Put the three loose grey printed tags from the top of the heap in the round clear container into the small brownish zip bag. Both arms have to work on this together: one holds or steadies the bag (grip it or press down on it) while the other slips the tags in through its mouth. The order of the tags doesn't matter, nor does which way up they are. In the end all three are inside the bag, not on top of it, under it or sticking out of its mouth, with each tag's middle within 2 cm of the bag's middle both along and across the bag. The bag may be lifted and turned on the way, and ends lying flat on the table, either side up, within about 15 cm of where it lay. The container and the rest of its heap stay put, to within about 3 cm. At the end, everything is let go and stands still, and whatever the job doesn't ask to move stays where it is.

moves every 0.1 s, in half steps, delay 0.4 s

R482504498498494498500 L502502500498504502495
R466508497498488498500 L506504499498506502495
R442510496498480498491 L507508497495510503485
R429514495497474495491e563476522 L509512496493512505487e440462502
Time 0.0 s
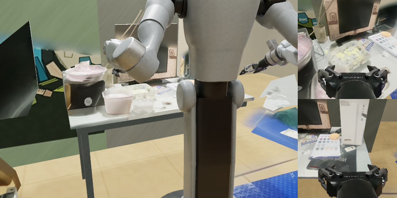C519 R642580586469559575592499539102e655538441 L474578562510559580599499488102e493529415

R433510496497476495494e566476524 L507510497493510505491e436456501
R434512492497476495492 L511514494493514505482
R428514493497476495493 L513514495491516504484
R429514495497476495495 L511514496491514504489
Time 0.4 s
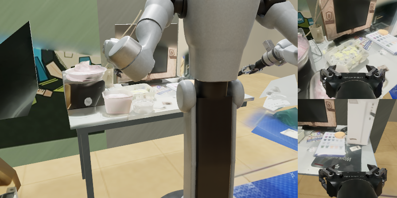C519 R635581586463560571588498547098e659537443 L475579562514560578598500483091e489527416

R427512495497476495492e561496552 L511512496492514507482e439462516
R426512494497474493493e564494563 L511514494491516506484e433452518
R428512493497474493495 L511514494491516504489
R429512495497474495492 L509512496491514504482
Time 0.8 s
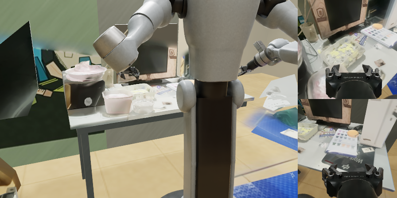C519 R621584585455564562579496561088e671534450 L478581561519565573596502473073e477521417

R427512495497474495493 L511514496491516506484e445464527
R433514496497476495495 L511512496492516507489e443458529
R431514496497476495492e542506591 L509514496493514505500
R429516495497474493493e539506602 L511516496491514504500
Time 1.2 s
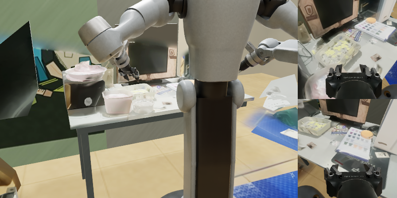C519 R607587583447567552567495574080e682535462 L481583561524570567593504462055e466514421

R434516494497474493495 L511514496491514504500e451466537
R433514496497476495492 L509516496491516504500e448460540
R431516496497476493493 L507518495491516506500
R440520493498474491495 L507516495492514507500
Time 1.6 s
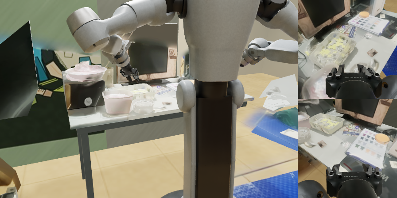C519 R593590582442570541553494585071e689537479 L483585560528575560588505452042e456508427

R442520494498474491494 L507518495493516505500
R435518498498474491495 L508524493491516504500e457464550
R441516500500476492500 L505522495491514506500e458462552
R442520502500476492500 L505522495491514506500
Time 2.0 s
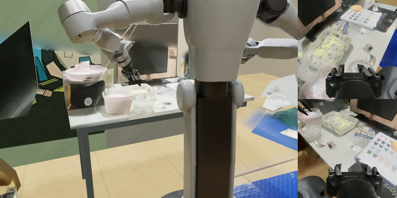C519 R579592581438573529537495593062e697533506 L485588560532579552582505443042e447503435

R435524498497474493500 L505524495491516504500
R436526501499476494500 L504526493491516504500
R438530501499478494500 L503526495492514507494
R437536497497478493500 L505526495492514507494e472476555
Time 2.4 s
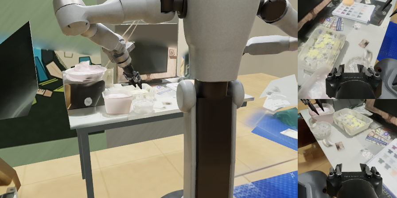C519 R564596579437577515518496598057e694527535 L487592559534584543574504433042e439497445

R441536500497478493500 L505526495491514504500e473474558
R449536501499480496500 L503522497493512505495
R456532503499484496500 L501518496495510503495
R465530499499488496500e455490548 L501516496495508503500
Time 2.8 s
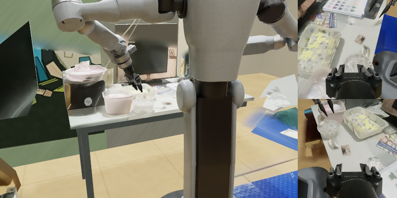C519 R553601578439579504503497600057e685527552 L489597558535587535567503425039e434495453

R471522502498490498500e462482545 L498512498495506503500
R481520502498492498500 L501510496496506501500
R489512504 L499508496
R490510500500496498500 L498506498
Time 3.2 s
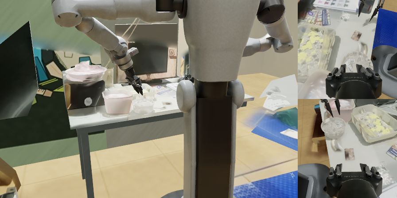C519 R542608578441581495490499599057e674530562 L490601558536589529560502420033e431492462

R488510499e480478528 L500506498498502502500
R488508499500496498500e479472532 L500506498
R493510503500494498500 L500506498498502502500
R491508502 L499506496
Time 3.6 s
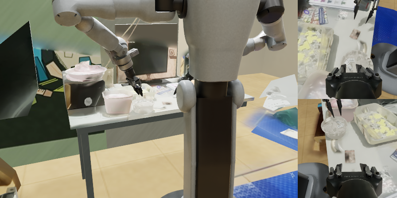C519 R539611578442581492486500599057e668528568 L489602557536590526558501418032e429491466

R492510500500496498500 L500506498498502500500
R492508500e481478523 L498506498
R494504501e486478519 L500504498
R501504504 L501502496
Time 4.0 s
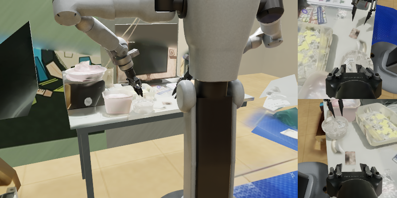C519 R536612577443581490483500599057e665525573 L490603557535590524556500417032e429491467

hold
hold
hold
hold
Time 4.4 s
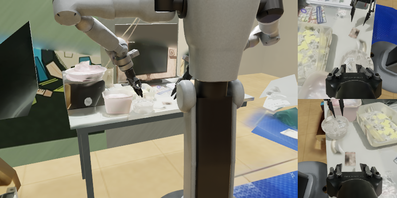C519 R535613577444582489481500598057e662523575 L490603557535590524556500417032e429491468

hold
R490510498 L509510504502502502500
R482520496500502500500 L516520510503504503500
R487516493 L517514506
R493516494e485490513 L512512503
R492518498e482486517 L509514506502502502500
R494520499500502498500 L509514506
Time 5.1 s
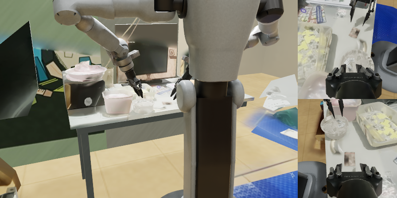C519 R534614578443582490482499598057e661523576 L491605558535591524555501417032e428490470

R494516499 L507510504502502500500
R495512497e487488512 L505508503
R498510498e486482516 L500510500
R502512500 L498510502
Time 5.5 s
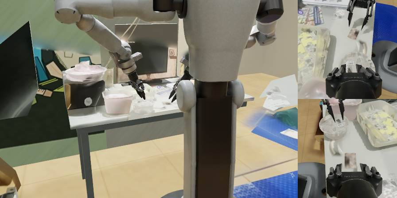C519 R531618577443582491483500599057e658523578 L494608559535591524553502415032e427489476

R502514500 L496512499
R500512500 L496512499
R500508498e492490509 L496508499
R500504498e494488507 L498504502
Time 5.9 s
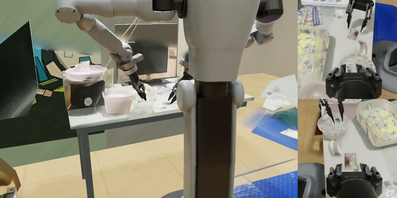C519 R531620576443582490483500599057e656522579 L494609559535590525553503415032e427489478

hold
hold
hold
hold
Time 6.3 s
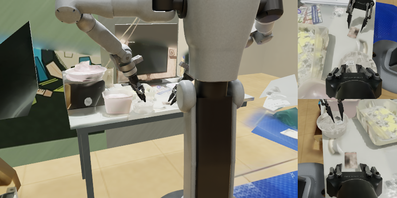C519 R531622576443582490484500599057e655521580 L494611559535590525553503415032e427489479

R500500500500500500478 L500500500500500500484
R500500500500500500478 L500500500500500500484
R500500500500500500485 L500500500500500500489
R500500500500500500494 L500500500500500500494
R500500500500500500494 L500500500500500500494
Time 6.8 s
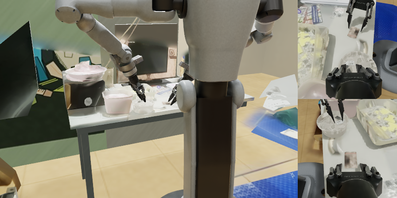C519 R531622576444582490483500599051e654520580 L494611559535590525553503415028e427489480

R500500500500500500494 L500500500500500500494
R500500500500500500504 L500500500500500500504
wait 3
R502482500500496502500 L498490500
R506464501500492502500 L497482497
R505442503500488502500 L497476495502498498500
R504428501500484502500 L502476492503496495500
R502434502502484502500e502440519 L502478490503496495500
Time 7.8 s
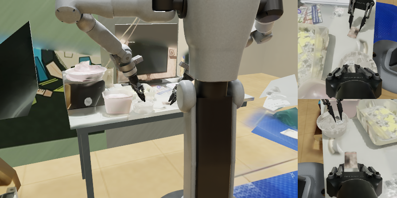C519 R531621576443582489482501598042e655519581 L494611559535590524553503415022e427489478

R477452495502476502500e470452526 L505480487506494489500
R459472479500466502500 L508482479508490483500
R439486479499464504500 L506492481505490485500
R440500485499468504500 L506496491505492487500
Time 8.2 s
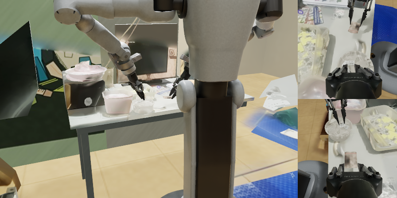C519 R532609577444581484473500596042e654512583 L493607557536589526555502416022e429490470

R459504491500480502500 L502498498504496493500
R469504493500486500500 L498502498501498496500
R468504489500486500500
R464502486500486502500 L500502500500496498500e504510489
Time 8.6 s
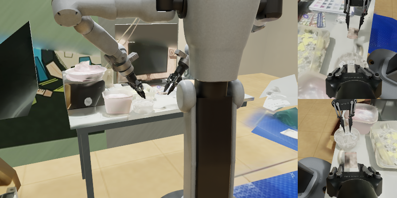C519 R523605572447579470452501588042e645507588 L495604554543584532559500420022e431491461

R473502490500488500500e469520500 Le504510489
R483504494500492500500e482522496
R481500492
R486500491
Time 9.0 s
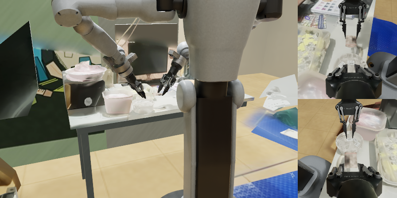C519 R515605569450579463441500581042e634508590 L495605554546582534561499421022e432491459

R486500489
R488500491
R490500492e499520494
R490500492e499524494
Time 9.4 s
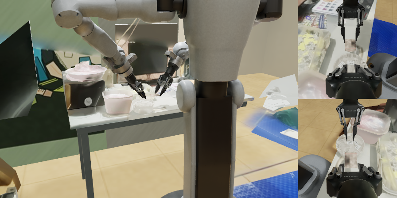C519 R512606568452579461438500578042e630510590 L495605554545582535562499421022e432492458

R490500492
R495500497
hold
hold
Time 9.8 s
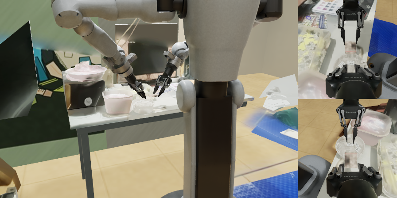C519 R510606566452579462438500578042e629512589 L495605554545582535562499421022e432492458

hold
L509500506501500496500
L517498514
L512500513
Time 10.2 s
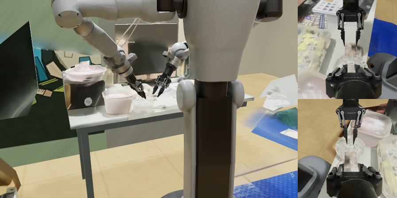C519 R509606565452579461438500578042e629513589 L495605554545582535562499421022e432492458

L510500510500498500500
L512502509
L514500511
L512500509
L510500508
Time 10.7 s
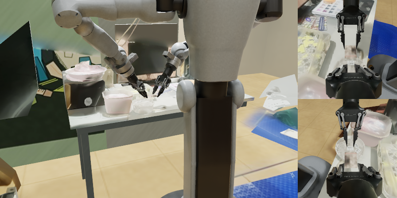C519 R509606565452579461438500578042e629514589 L497605556546581535562498422022e431492461

L510500508
L510500508
L509500506
L505500503500500498514
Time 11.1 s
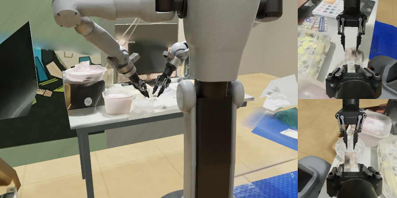C519 R509606565452579461438500578042e629514589 L499605558546581536563498422022e430492464

L502500500500500498510
L500500502500500500507
hold
hold
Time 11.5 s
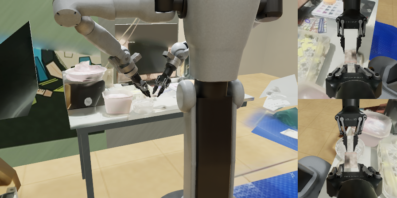C519 R509606565452579461438500578042e629514589 L501605559546581536562498422023e429491467

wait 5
R503500503499500504500 L491496494
R509500506497502505500 L483494486
R517500508492504510500 L477496483497500503500
R515498505488506516500 L479498483494500507500
R517500506485510521500e559544474 L486498497486500516500
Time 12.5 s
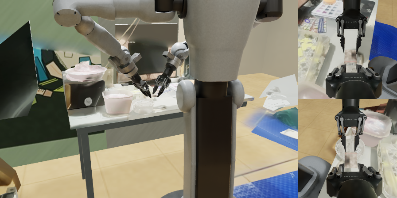C519 R509606565451578461438500578042e629514589 L501605559547581535562498422031e429491467

R517498508484510525500e562552468 L491504504480500524500
R519500508482510527500 L496498518480500528500
R519500508482510527500 L496500511477496530500
R519502508482512527500 L490502508479488524500
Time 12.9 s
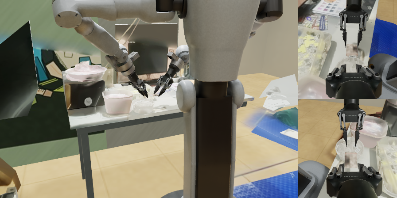C519 R511605567441569458441498581042e637519586 L496605556541586531563497423031e430491466

R518502510480510526500 L482506498477478524500
R518502510480510526500 L463506492479470522500e519396631
R518504512485510523500 L463506492484470517500e519442574
R515506507489508514500 L479506492490480508500
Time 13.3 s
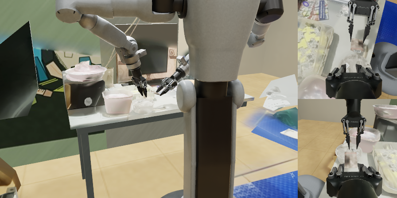C519 R514604567426549455447497585042e647528579 L496604560526595519566497425031e427484486

R511504506491506512500 L486506497493484505493
R511498506491506514500 L487506495491480504493e514474538
R513504507489506514500 L487506495493478505494e519464547
R511504506491506512500e504532472 L484504499494482507500
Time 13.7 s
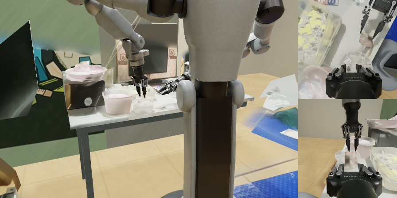C519 R516604569416531455452498588042e651535574 L491605559512599512580497440031e430471506

R509504506494504511500e502532472 L487504495493484505500
R505500503494502507500 L492502498496492501500
R503502505 L494504499e511484517
L498502498e511482517
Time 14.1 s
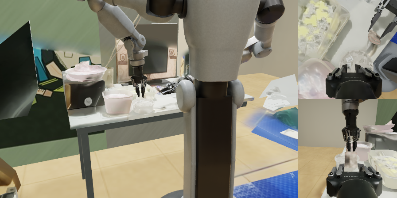C519 R518603569412520456455499589042e652539570 L490606558508599508587497451025e432467512

hold
hold
hold
hold
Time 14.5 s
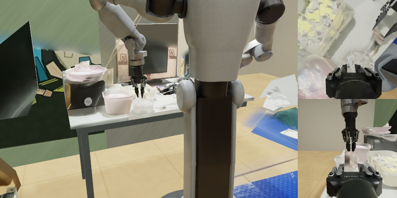C519 R519603570411516457456500590042e652543567 L489606558507600506590496456025e433465515

L500512500502500500500
L500518502
L498518502e524478548
L499514506502500502500e533468556
L494508501
L497510497
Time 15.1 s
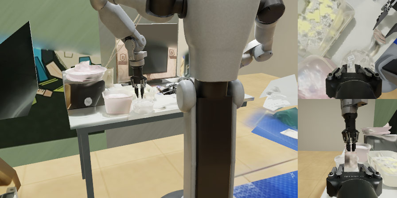C519 R519603570411515457456500590042e652543567 L489607558507600507590497456025e434464517

L498512500e522486533
L498514502e526482540
L496512499
L497508495
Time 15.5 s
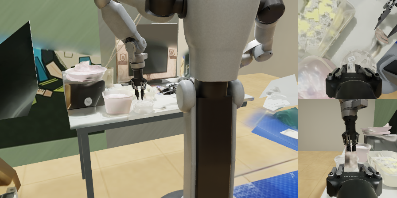C519 R519603570411515457456500590042e652543567 L489610558506600507590498456025e438461524

L498504498
L498504498
L498504498
L498504498
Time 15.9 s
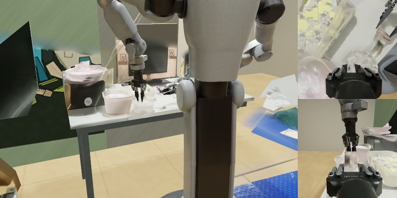C519 R519603570411515457456500590042e652543567 L488612559506600507590498456024e441459529

L498504498
L498504498
L498504498
L498502498
hold
L498502500500500500485
L498502500500500500485e508494510
L496502499500500502490e508494510
L496502499500500502495
L496502499500500500495
L496502499500500500495
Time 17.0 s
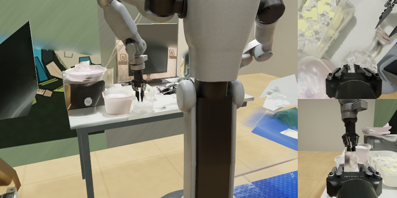C519 R519603570411515457456500590042e652543567 L489612558506600507590498456017e441459529

L496502499500498500504
hold
hold
hold
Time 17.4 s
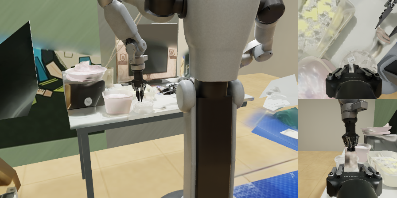C519 R519603570411515457456500590042e652543567 L489612559506600508589498455015e441459529

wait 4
L507492497
L517482496503498497500
L541486490506496491500
L552496487507494487500e491510492
L542500486504498491500
L529504488503498495500
L530508492503498495500
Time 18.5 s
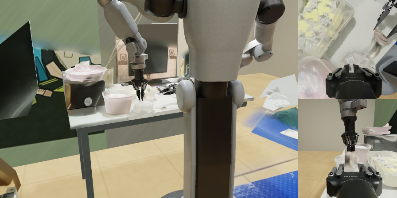C519 R519603570411515457456500590042e652543567 L492610559508599510590497458015e441459528

L522506492
L509502498500500498514
L504500501500500498509
L504500501500500498506
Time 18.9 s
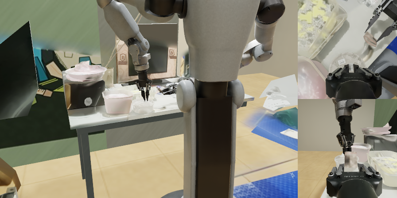C519 R519603570411515457456500590042e652543567 L499611556513598514591493459015e439461527

L502500500
hold
hold
L500490500504500499500
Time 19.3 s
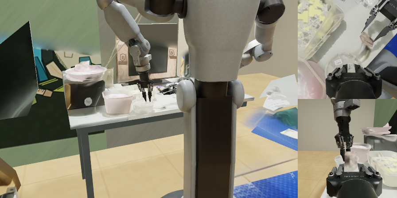C519 R519603570411515457456500590042e652543567 L500611556514598514591492459023e439462527

L498482498506500499500
L500486492515500495500
L500494490526500493500
L499500477526498491500
L502498480524500491500
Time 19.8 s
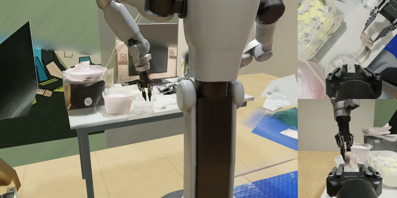C519 R519603570411515457456500590042e652543567 L500610556515598516591493459023e438462525

L499500485515500495500
L499500487517500496500e484518458
L498496491526500493500e483522455
L499502485513498495500
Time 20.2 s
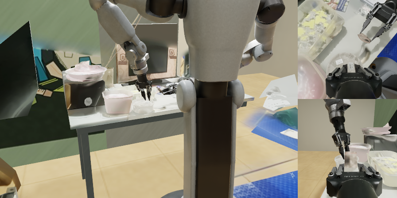C519 R519603570411515457456500590042e652543567 L499609555519592533590496458023e433464514

L498502489507498497500
L498498498511500496500
L497502493
L495502497
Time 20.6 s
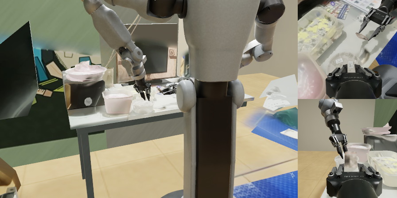C519 R519603570411515457456500590042e652543567 L498609553523586546590499457023e430468506

hold
hold
hold
hold
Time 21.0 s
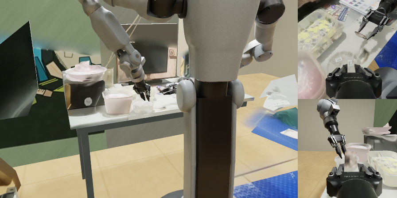C519 R519603570411515457456500590042e652543567 L498608552525583550590499457023e430469505

L498504502502498502500
L498506500505496503500
L501510496
L501512496
L500514502
L500514500
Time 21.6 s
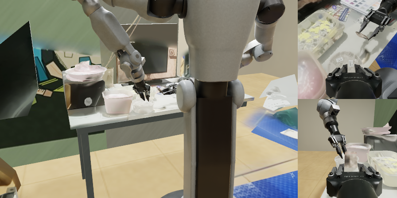C519 R519603570411515457456500590042e652543567 L498609553523582553591502458023e429470504

L500508498
hold
hold
hold
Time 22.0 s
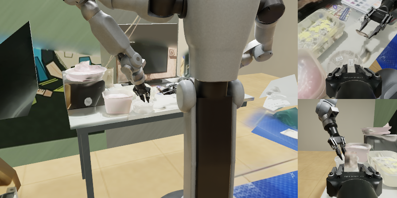C519 R519603570411515457456500590042e652543567 L498611553522582553591502459023e428474501

hold
L500502498
L500502500500500500486
L500502500500500500486
L500502498500500500490
L500500498500500500495
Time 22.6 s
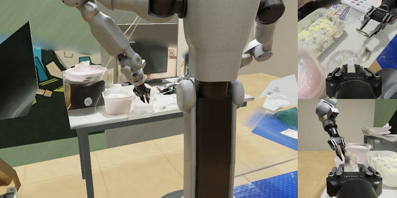C519 R519603570411515457456500590042e652543567 L498611553522582553591502459023e428475500

L498500500500500500495
L498500500500500500495
L500500500500500500504
hold
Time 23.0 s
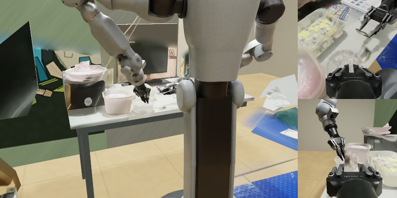C519 R519603570411515457456500590042e652543567 L498612553523582553591502458014e428475500

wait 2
R496502499503498495500 L498488498
R495502497508498490500 L497474495
R489498494514494483500 L498470498498512500500
R486500489515490477500 L500474498498524502500
R482498490518488473500 L493480505498528502500
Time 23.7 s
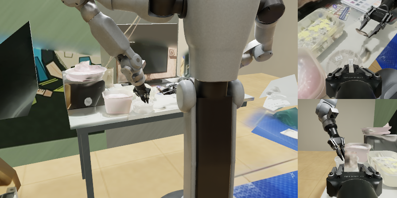C519 R519603570411516457456500590042e652542568 L498611552523582553591502459014e428474501

R480498488518488471500 L491486504498530502500
R480496488520488472500e477470530 L488490508498530502500
R483498486520488474500e472472527 L492490507498530502500
R478494487518488473500 L494492509500530502500
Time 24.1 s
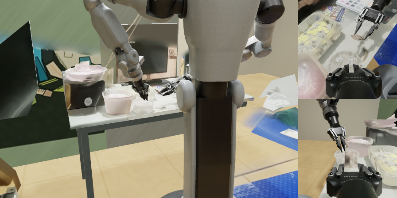C519 R517605569418537455452499588042e651536573 L497606551529583547585500447014e433462510

R480498490520488472500 L500496510500528502500
R480496488517490477500 L500498510500518502500
R484498486512492482500 L501500506500510502500e500498498
R488502489509494486500 L502500500498508500500e499500496
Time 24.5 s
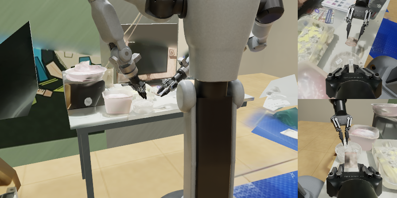C519 R514606568432559456445499584042e645530579 L496605551538584538571500429014e438454516

R490502490508494490500e474496507 L503498505500506498500
R492500490508494491500e477500503 L501498506
R488498489506496493500 L503498505
R488498489506496493500 L503498503
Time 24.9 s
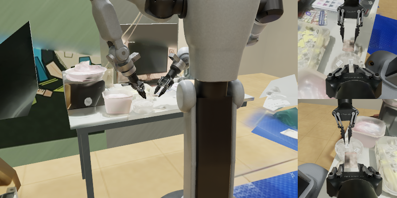C519 R511606567442571459441499581042e638525584 L496605552540585533564500423014e439452518

R493498494503498495500 L504498501
hold
hold
hold
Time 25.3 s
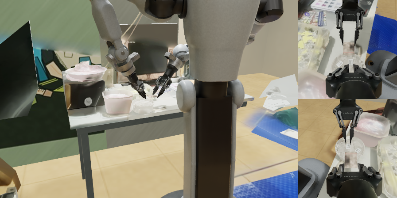C519 R509607565448576461439499579042e633524585 L496605553541585533563500422014e439452518

L509498506
L516500512502502502500
L516500512
L513500505
L509502504
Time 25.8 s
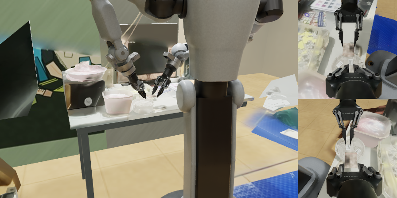C519 R508607565450578462438499579042e632523585 L496604553541585533563500422014e439452518

L509502504
L511502504
L513502505
L509502504
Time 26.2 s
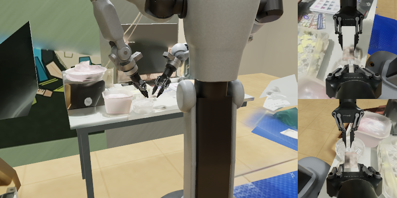C519 R508607565450578462438499579042e631523585 L499604555541585533562501421014e439453519

L506502501500500500518
L500502498500500502518
L500502498500500500514
hold
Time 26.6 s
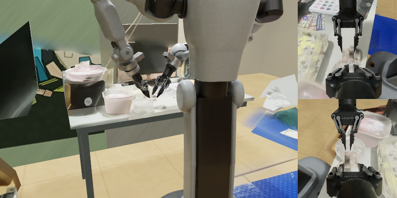C519 R508607565450578462438499579042e631523585 L501605556541585533562501421014e439454520

hold
hold
hold
hold
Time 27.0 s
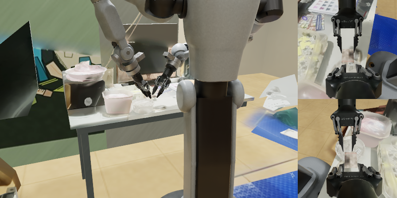C519 R508607565450578462438499579042e632523585 L501605556541585533561501421031e439454520

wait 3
R505500503497500503500 L491496494
R512500509496502507500 L483494486
R517500514491506514500 L476494487498504502500
R516496512485508521500 L475494491495508503500
R518498512482510527500 L474498509494520507500
R519500514481512531500 L475502519490530510500
R521502515479514530500e555552452 L475506529489534512496
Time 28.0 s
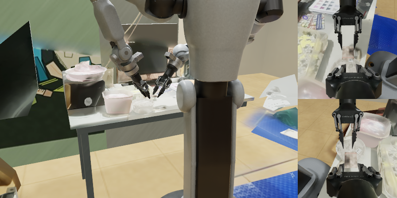C519 R510606565447575460438499579042e635524584 L499604554541585532561500421031e439453519

R521502515480514528500e545552450 L475506529489534512500e528492543
R519500514480512528500 L474508527487534512495e526498542
R519500514482510527500 L477506530490530510500
R516504514488510518500 L483504523494520507500
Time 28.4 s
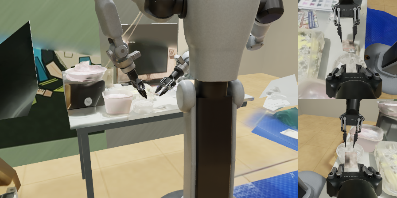C519 R512604566431556455443497582042e645531578 L495604555542589520547497412031e444449524

R514506511489508514500 L486504516495516505500
R510500508491506514500 L487504512495516505500
R510504510491506512500 L488502516497516505500
R508502510492506510500 L491502512495516505500
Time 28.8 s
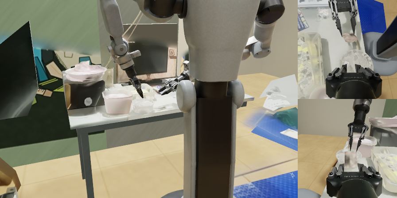C519 R516603567419535453449497586042e651539570 L491605559538592503527492404026e449448533

R506504509494504507500 L494500509495510503500
R507502506496504509500 L493500513497510503500
R507500508494506511500 L494502511497512503500
R507504506494504507500 L496502511498510502500
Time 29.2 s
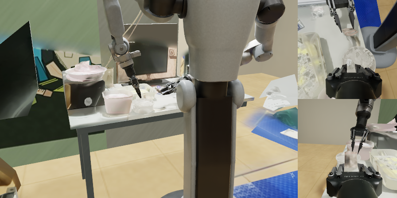C519 R517603568414524454453498588042e652543567 L489606560535594495517489402026e453448538

R505504505 L497500505
R499500504
hold
hold
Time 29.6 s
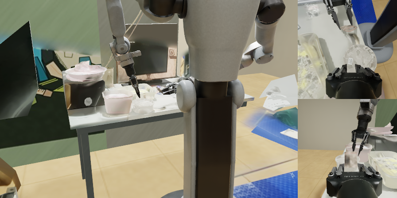C519 R519603569412516456455499589042e652545565 L488607562533594489509486401026e456448542

R501500504
hold
hold
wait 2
L502500500500500498500
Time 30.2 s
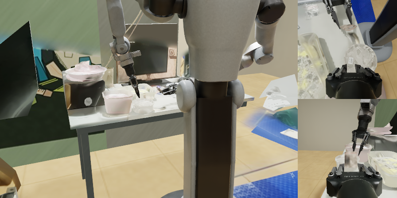C519 R519603569412516456455499589042e652546564 L487607562532594489508486401026e456449543

L504502499499500496500
hold
hold
hold
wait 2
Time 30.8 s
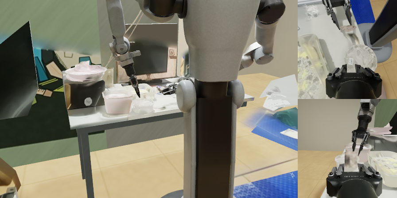C519 R519603569412515456455499590042e652546564 L488607563534593489508485401026e456449543

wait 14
L505508497
L507516495
L507518497
L504512499
L500510500
L500510500
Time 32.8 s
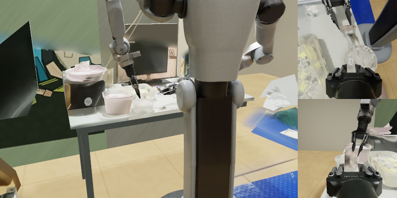C519 R519603570411515456455499590042e652546564 L489608562534593488508485401026e456450543

L498512500
L496510499
L493506496
L495502497
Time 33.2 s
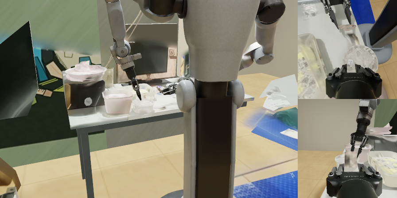C519 R519603570411515456455499590042e652546564 L490610561535593488508485402026e456452544

L497502497
L497502497
L497502497
L497500497
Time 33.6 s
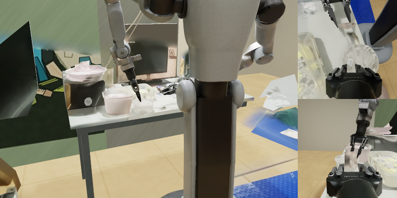C519 R519603570411515456455499590042e652546564 L489612561535593488508485401026e455454545

L496500499
L497502497
hold
L496500499500500502483
L498500500500500502483
L498502500500500502487
L498502500500500500495
L498500500500500500495
L500500500500500500495
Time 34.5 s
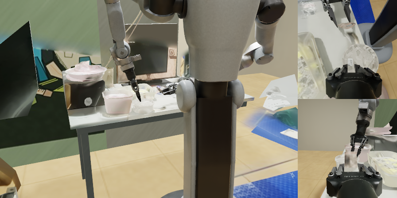C519 R519603570411515456455499590042e652546564 L489612561534593488508485401015e455453545

L500502500500500500504
hold
hold
hold
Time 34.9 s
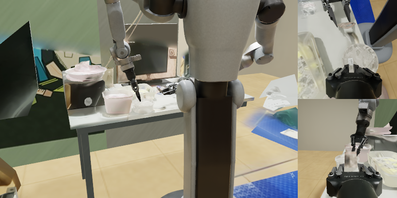C519 R519603570411515456455499590042e653545564 L489612561534593488508485401015e455453545

R497502497504500493500 L498494500
R493502496505502487500 L496488499
R486496489511502478500 L496476499502498500500
R483500484514502470500 L498470500504496499500
R480492479515500468500 L503474495508490500500
R480492479515502466500 L506482491510488500500
R480494479515502466500e492480521 L513484486511486498500
R480492477515500468500e479486522 L512486490512486501500
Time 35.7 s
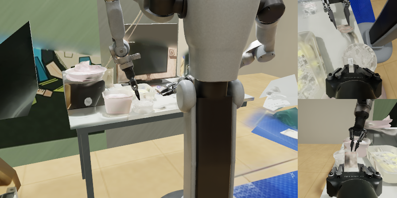C519 R517605570414533461459500591043e655542567 L487608561534594490509486401015e454450542

R476490480517500469500 L512490492510488500500
R475490482517502467500 L513494495509492498500e480500471
R477494481514500472500 L509498498506494499500e484502478
R477494481510498482500 L508496500
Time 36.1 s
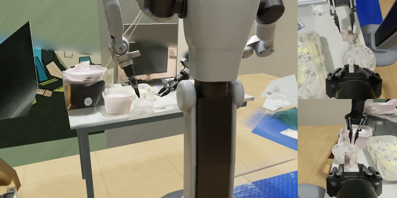C519 R515606568424555467461502592043e654537571 L487606560533594500518494402015e452447536

R482498488507500485500 L507496504
R486500489507500485500e462472527 L505496503502498498500
R492498490504500493500e474466527 L505498503
R493498492506498493500 L506498501
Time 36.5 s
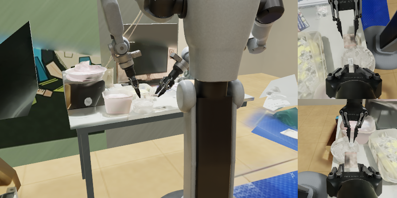C519 R510606565438575476464500593043e645533577 L489605559532594507524499403015e449446531

R495504495506500491500 L503498503
R486498489504498491500
R491498492503498495500e467454528
hold
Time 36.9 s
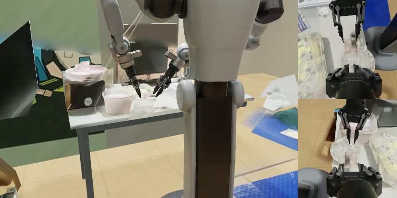C519 R508606564443579478465500594043e639529581 L489605559533594508525500403015e449446531

R504504501
R499502496
R499500496
hold
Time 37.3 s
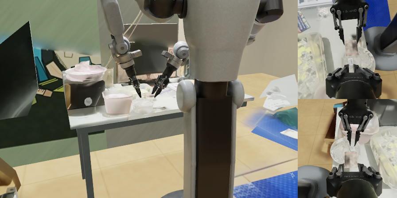C519 R507606564447583481465499594043e634524585 L489605559533594508525500403015e449446531

hold
hold
hold
hold
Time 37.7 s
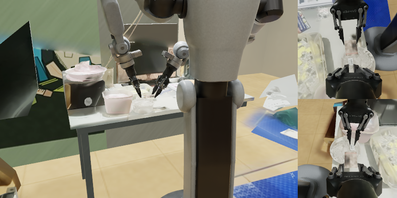C519 R507606563447583481464499593043e634523585 L489605559533594508525500403015e449446531

hold
L509500504
L517502506500498500500
L518502504
L513502499
L510502502
L510504502
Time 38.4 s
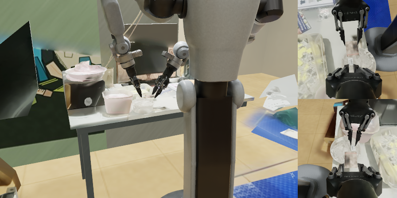C519 R507606563447583481464499593043e634523585 L491605560533594509526500403015e449446531

L510504502
L510504502
L508502502
L504502501498500500517
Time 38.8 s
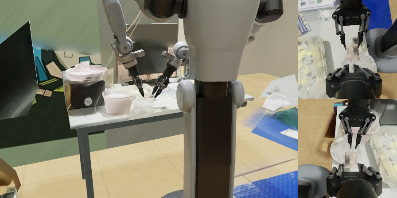C519 R507606563447583481464499593043e634523585 L494605561533594509526500403015e449447532

L500502498498500500517
L500502500500500500514
L500500502500500500505
L498500500
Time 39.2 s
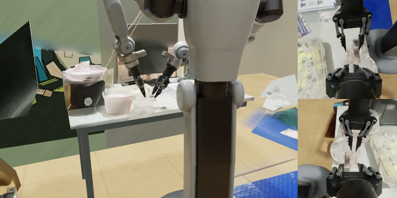C519 R507606563447583481464499593043e634523585 L495605562533594509526500403016e450447533

hold
hold
hold
hold
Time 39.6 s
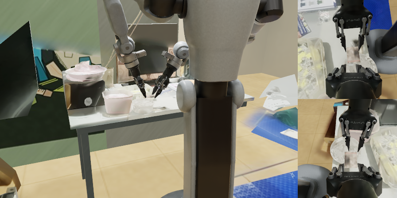C519 R507606563447583481464499593043e634523585 L496605562533594509526500404031e450448533

hold
R500500500498500500490
R500500500500500500504
R499500504
hold
R502500502500500498490
hold
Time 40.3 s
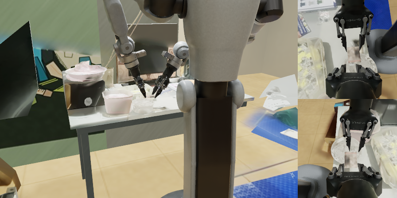C519 R507606563447583480464500593043e634523585 L495605562533594509526499404031e450447534

R500500502500500500504
hold
hold
R503500503497502503500 L489498496
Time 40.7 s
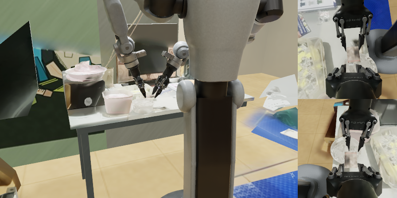C519 R507606563448583480464499593043e634523585 L495605562533594508526499404031e450447534

R507500504497502505500 L479496492
R513502505496502509500e526480503 L475496493
R514498503495500513500e530476504 L479494493
R524502511494502519500 L488488491503494495500
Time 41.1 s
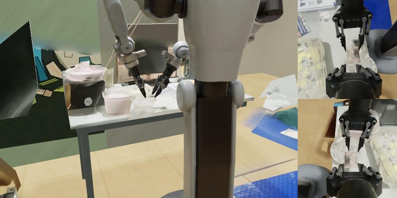C519 R507605563446582480464499593043e635522585 L495605561533594508526499403031e450447533

R522500511490502529500 L494482491504490489500
R529506510489504532500 L497478483505488485500
R528506512489504532500 L497474483508486483500
R530506513487504532500 L498472481506486483500
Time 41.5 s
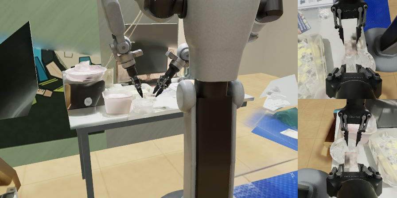C519 R508605565439576478465499594043e640521584 L491604560534594509527500404031e448446530

R527506516487506534500 L500472482506486483500
R517508514492504519500 L500482490504490489500e484500458
R518510512492504517500 L500488490504492491500e487502465
R512494511492502527500 L502486492504492491500
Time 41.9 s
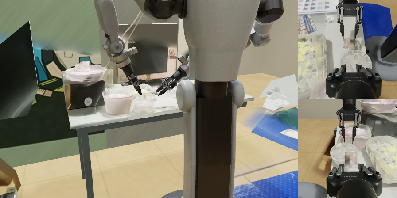C519 R512603566422557474467498594043e653525579 L489599557542589516535500406031e444445520

R520510510492504519500 L502490492502494492500
R516508512493504515500e510530473 L503492497503496495500
R510500508492502517500e505530475 L502494498
R512504511495504515500 L503494497500498498500
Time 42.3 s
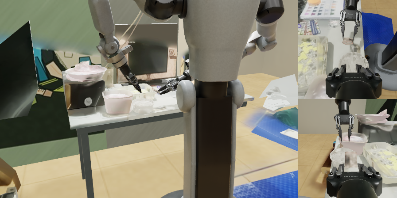C519 R515602569412539472469497595043e658530573 L489596554549585522541500409031e441444513

R510504510495504515500 L504494499501498496500
R510502508493502515500 L502496498
R510504508493502513500
R505502505498502508500
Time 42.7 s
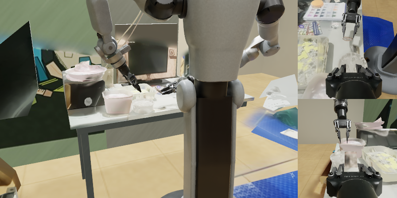C519 R518603570408526472471498596043e660536568 L489594553550583525544500410031e441444510

R502504502
hold
hold
hold
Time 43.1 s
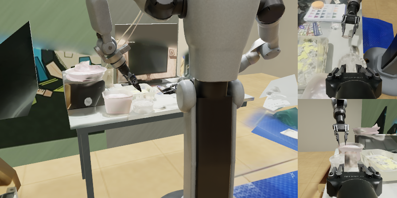C519 R520603572405516473472499596043e660539565 L489594553551582525544500410031e441443510

hold
R502504500501500494500
R505508503503502488500
R513510505505502478500
R520514504506502471500
R521512507507504467500
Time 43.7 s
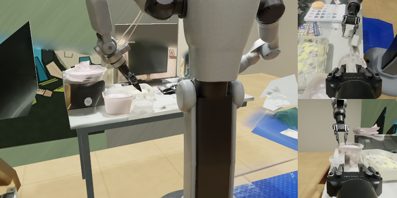C519 R520603572405517473472499596043e661539565 L489594553551582525544500410031e441443510

R522512505507504467500
R520512500507502467500e515474507
R520514502508502465500e507480508
R517512506507504467500
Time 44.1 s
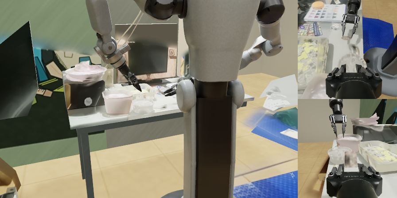C519 R523608575410537477476501597043e664534567 L489594553551582525544500410031e441443510

R517510508509504469500
R512518503508502471500
R507522495506500473500
R503514495503500484500
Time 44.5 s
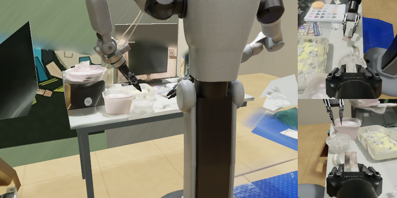C519 R528612576422560482479502598043e665529570 L489594553551582525544500410031e441443510

R501510496502500490500
R505518497503500488500
R501516496503500488500
R502514498502500490500
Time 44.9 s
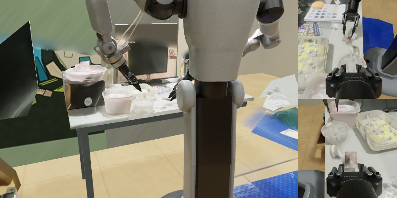C519 R530616577433573487481501598043e663526573 L489594553551582525544500410031e441443510

R502508498
R502508500501502494500e486482517
R504512501502502492500e481478523
R504514499502500490500
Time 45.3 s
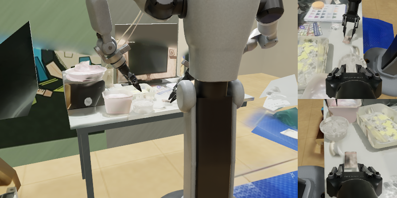C519 R530619577439578488482501598043e660526575 L489594553551582525544500410031e441443510

R504514499502500492500
R502506500501500496514
R504504501500500498512e494488509
R504502501500500498508e494488507
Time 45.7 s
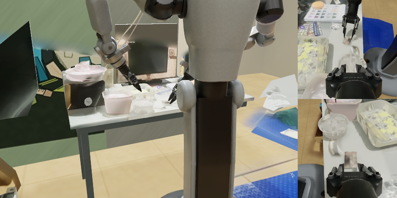C519 R531621577443581490483500599043e657524578 L489594553551582525544500410031e441443510

hold
hold
hold
hold
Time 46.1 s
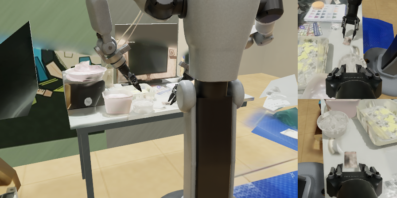C519 R531621577444582490483500599053e655523579 L489594553551582525544500410031e441443510

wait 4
R500480500
R500462500
R509432504
R519412506e531438509
R517420508e526434512
R515442507
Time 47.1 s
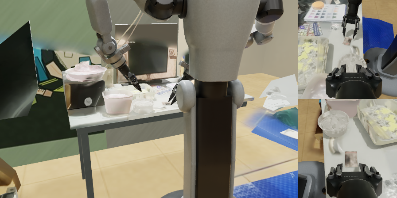C519 R531620576445583490483501598053e656521579 L489594553551582525544500410031e441443510

R512474503
R504492501
hold
hold
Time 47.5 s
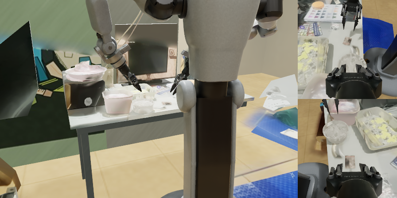C519 R535604577445583490483500598053e660511581 L489594553551582525544500410031e441443510

hold
hold
hold
hold
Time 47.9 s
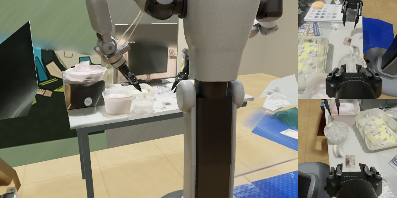C519 R535603577445583490482500598053e661510581 L489594553551582525544500410031e441443510

hold
hold
hold
hold
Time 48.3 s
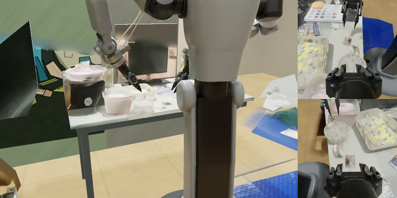C519 R535603577445583490483500598053e661510581 L489594553551582525544500410031e441443510

hold
hold
hold
hold
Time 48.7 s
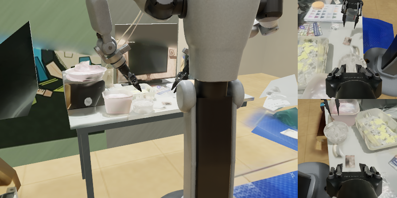C519 R535603577445583490483500598053e661510581 L489594553551582525544500410031e441443510

done
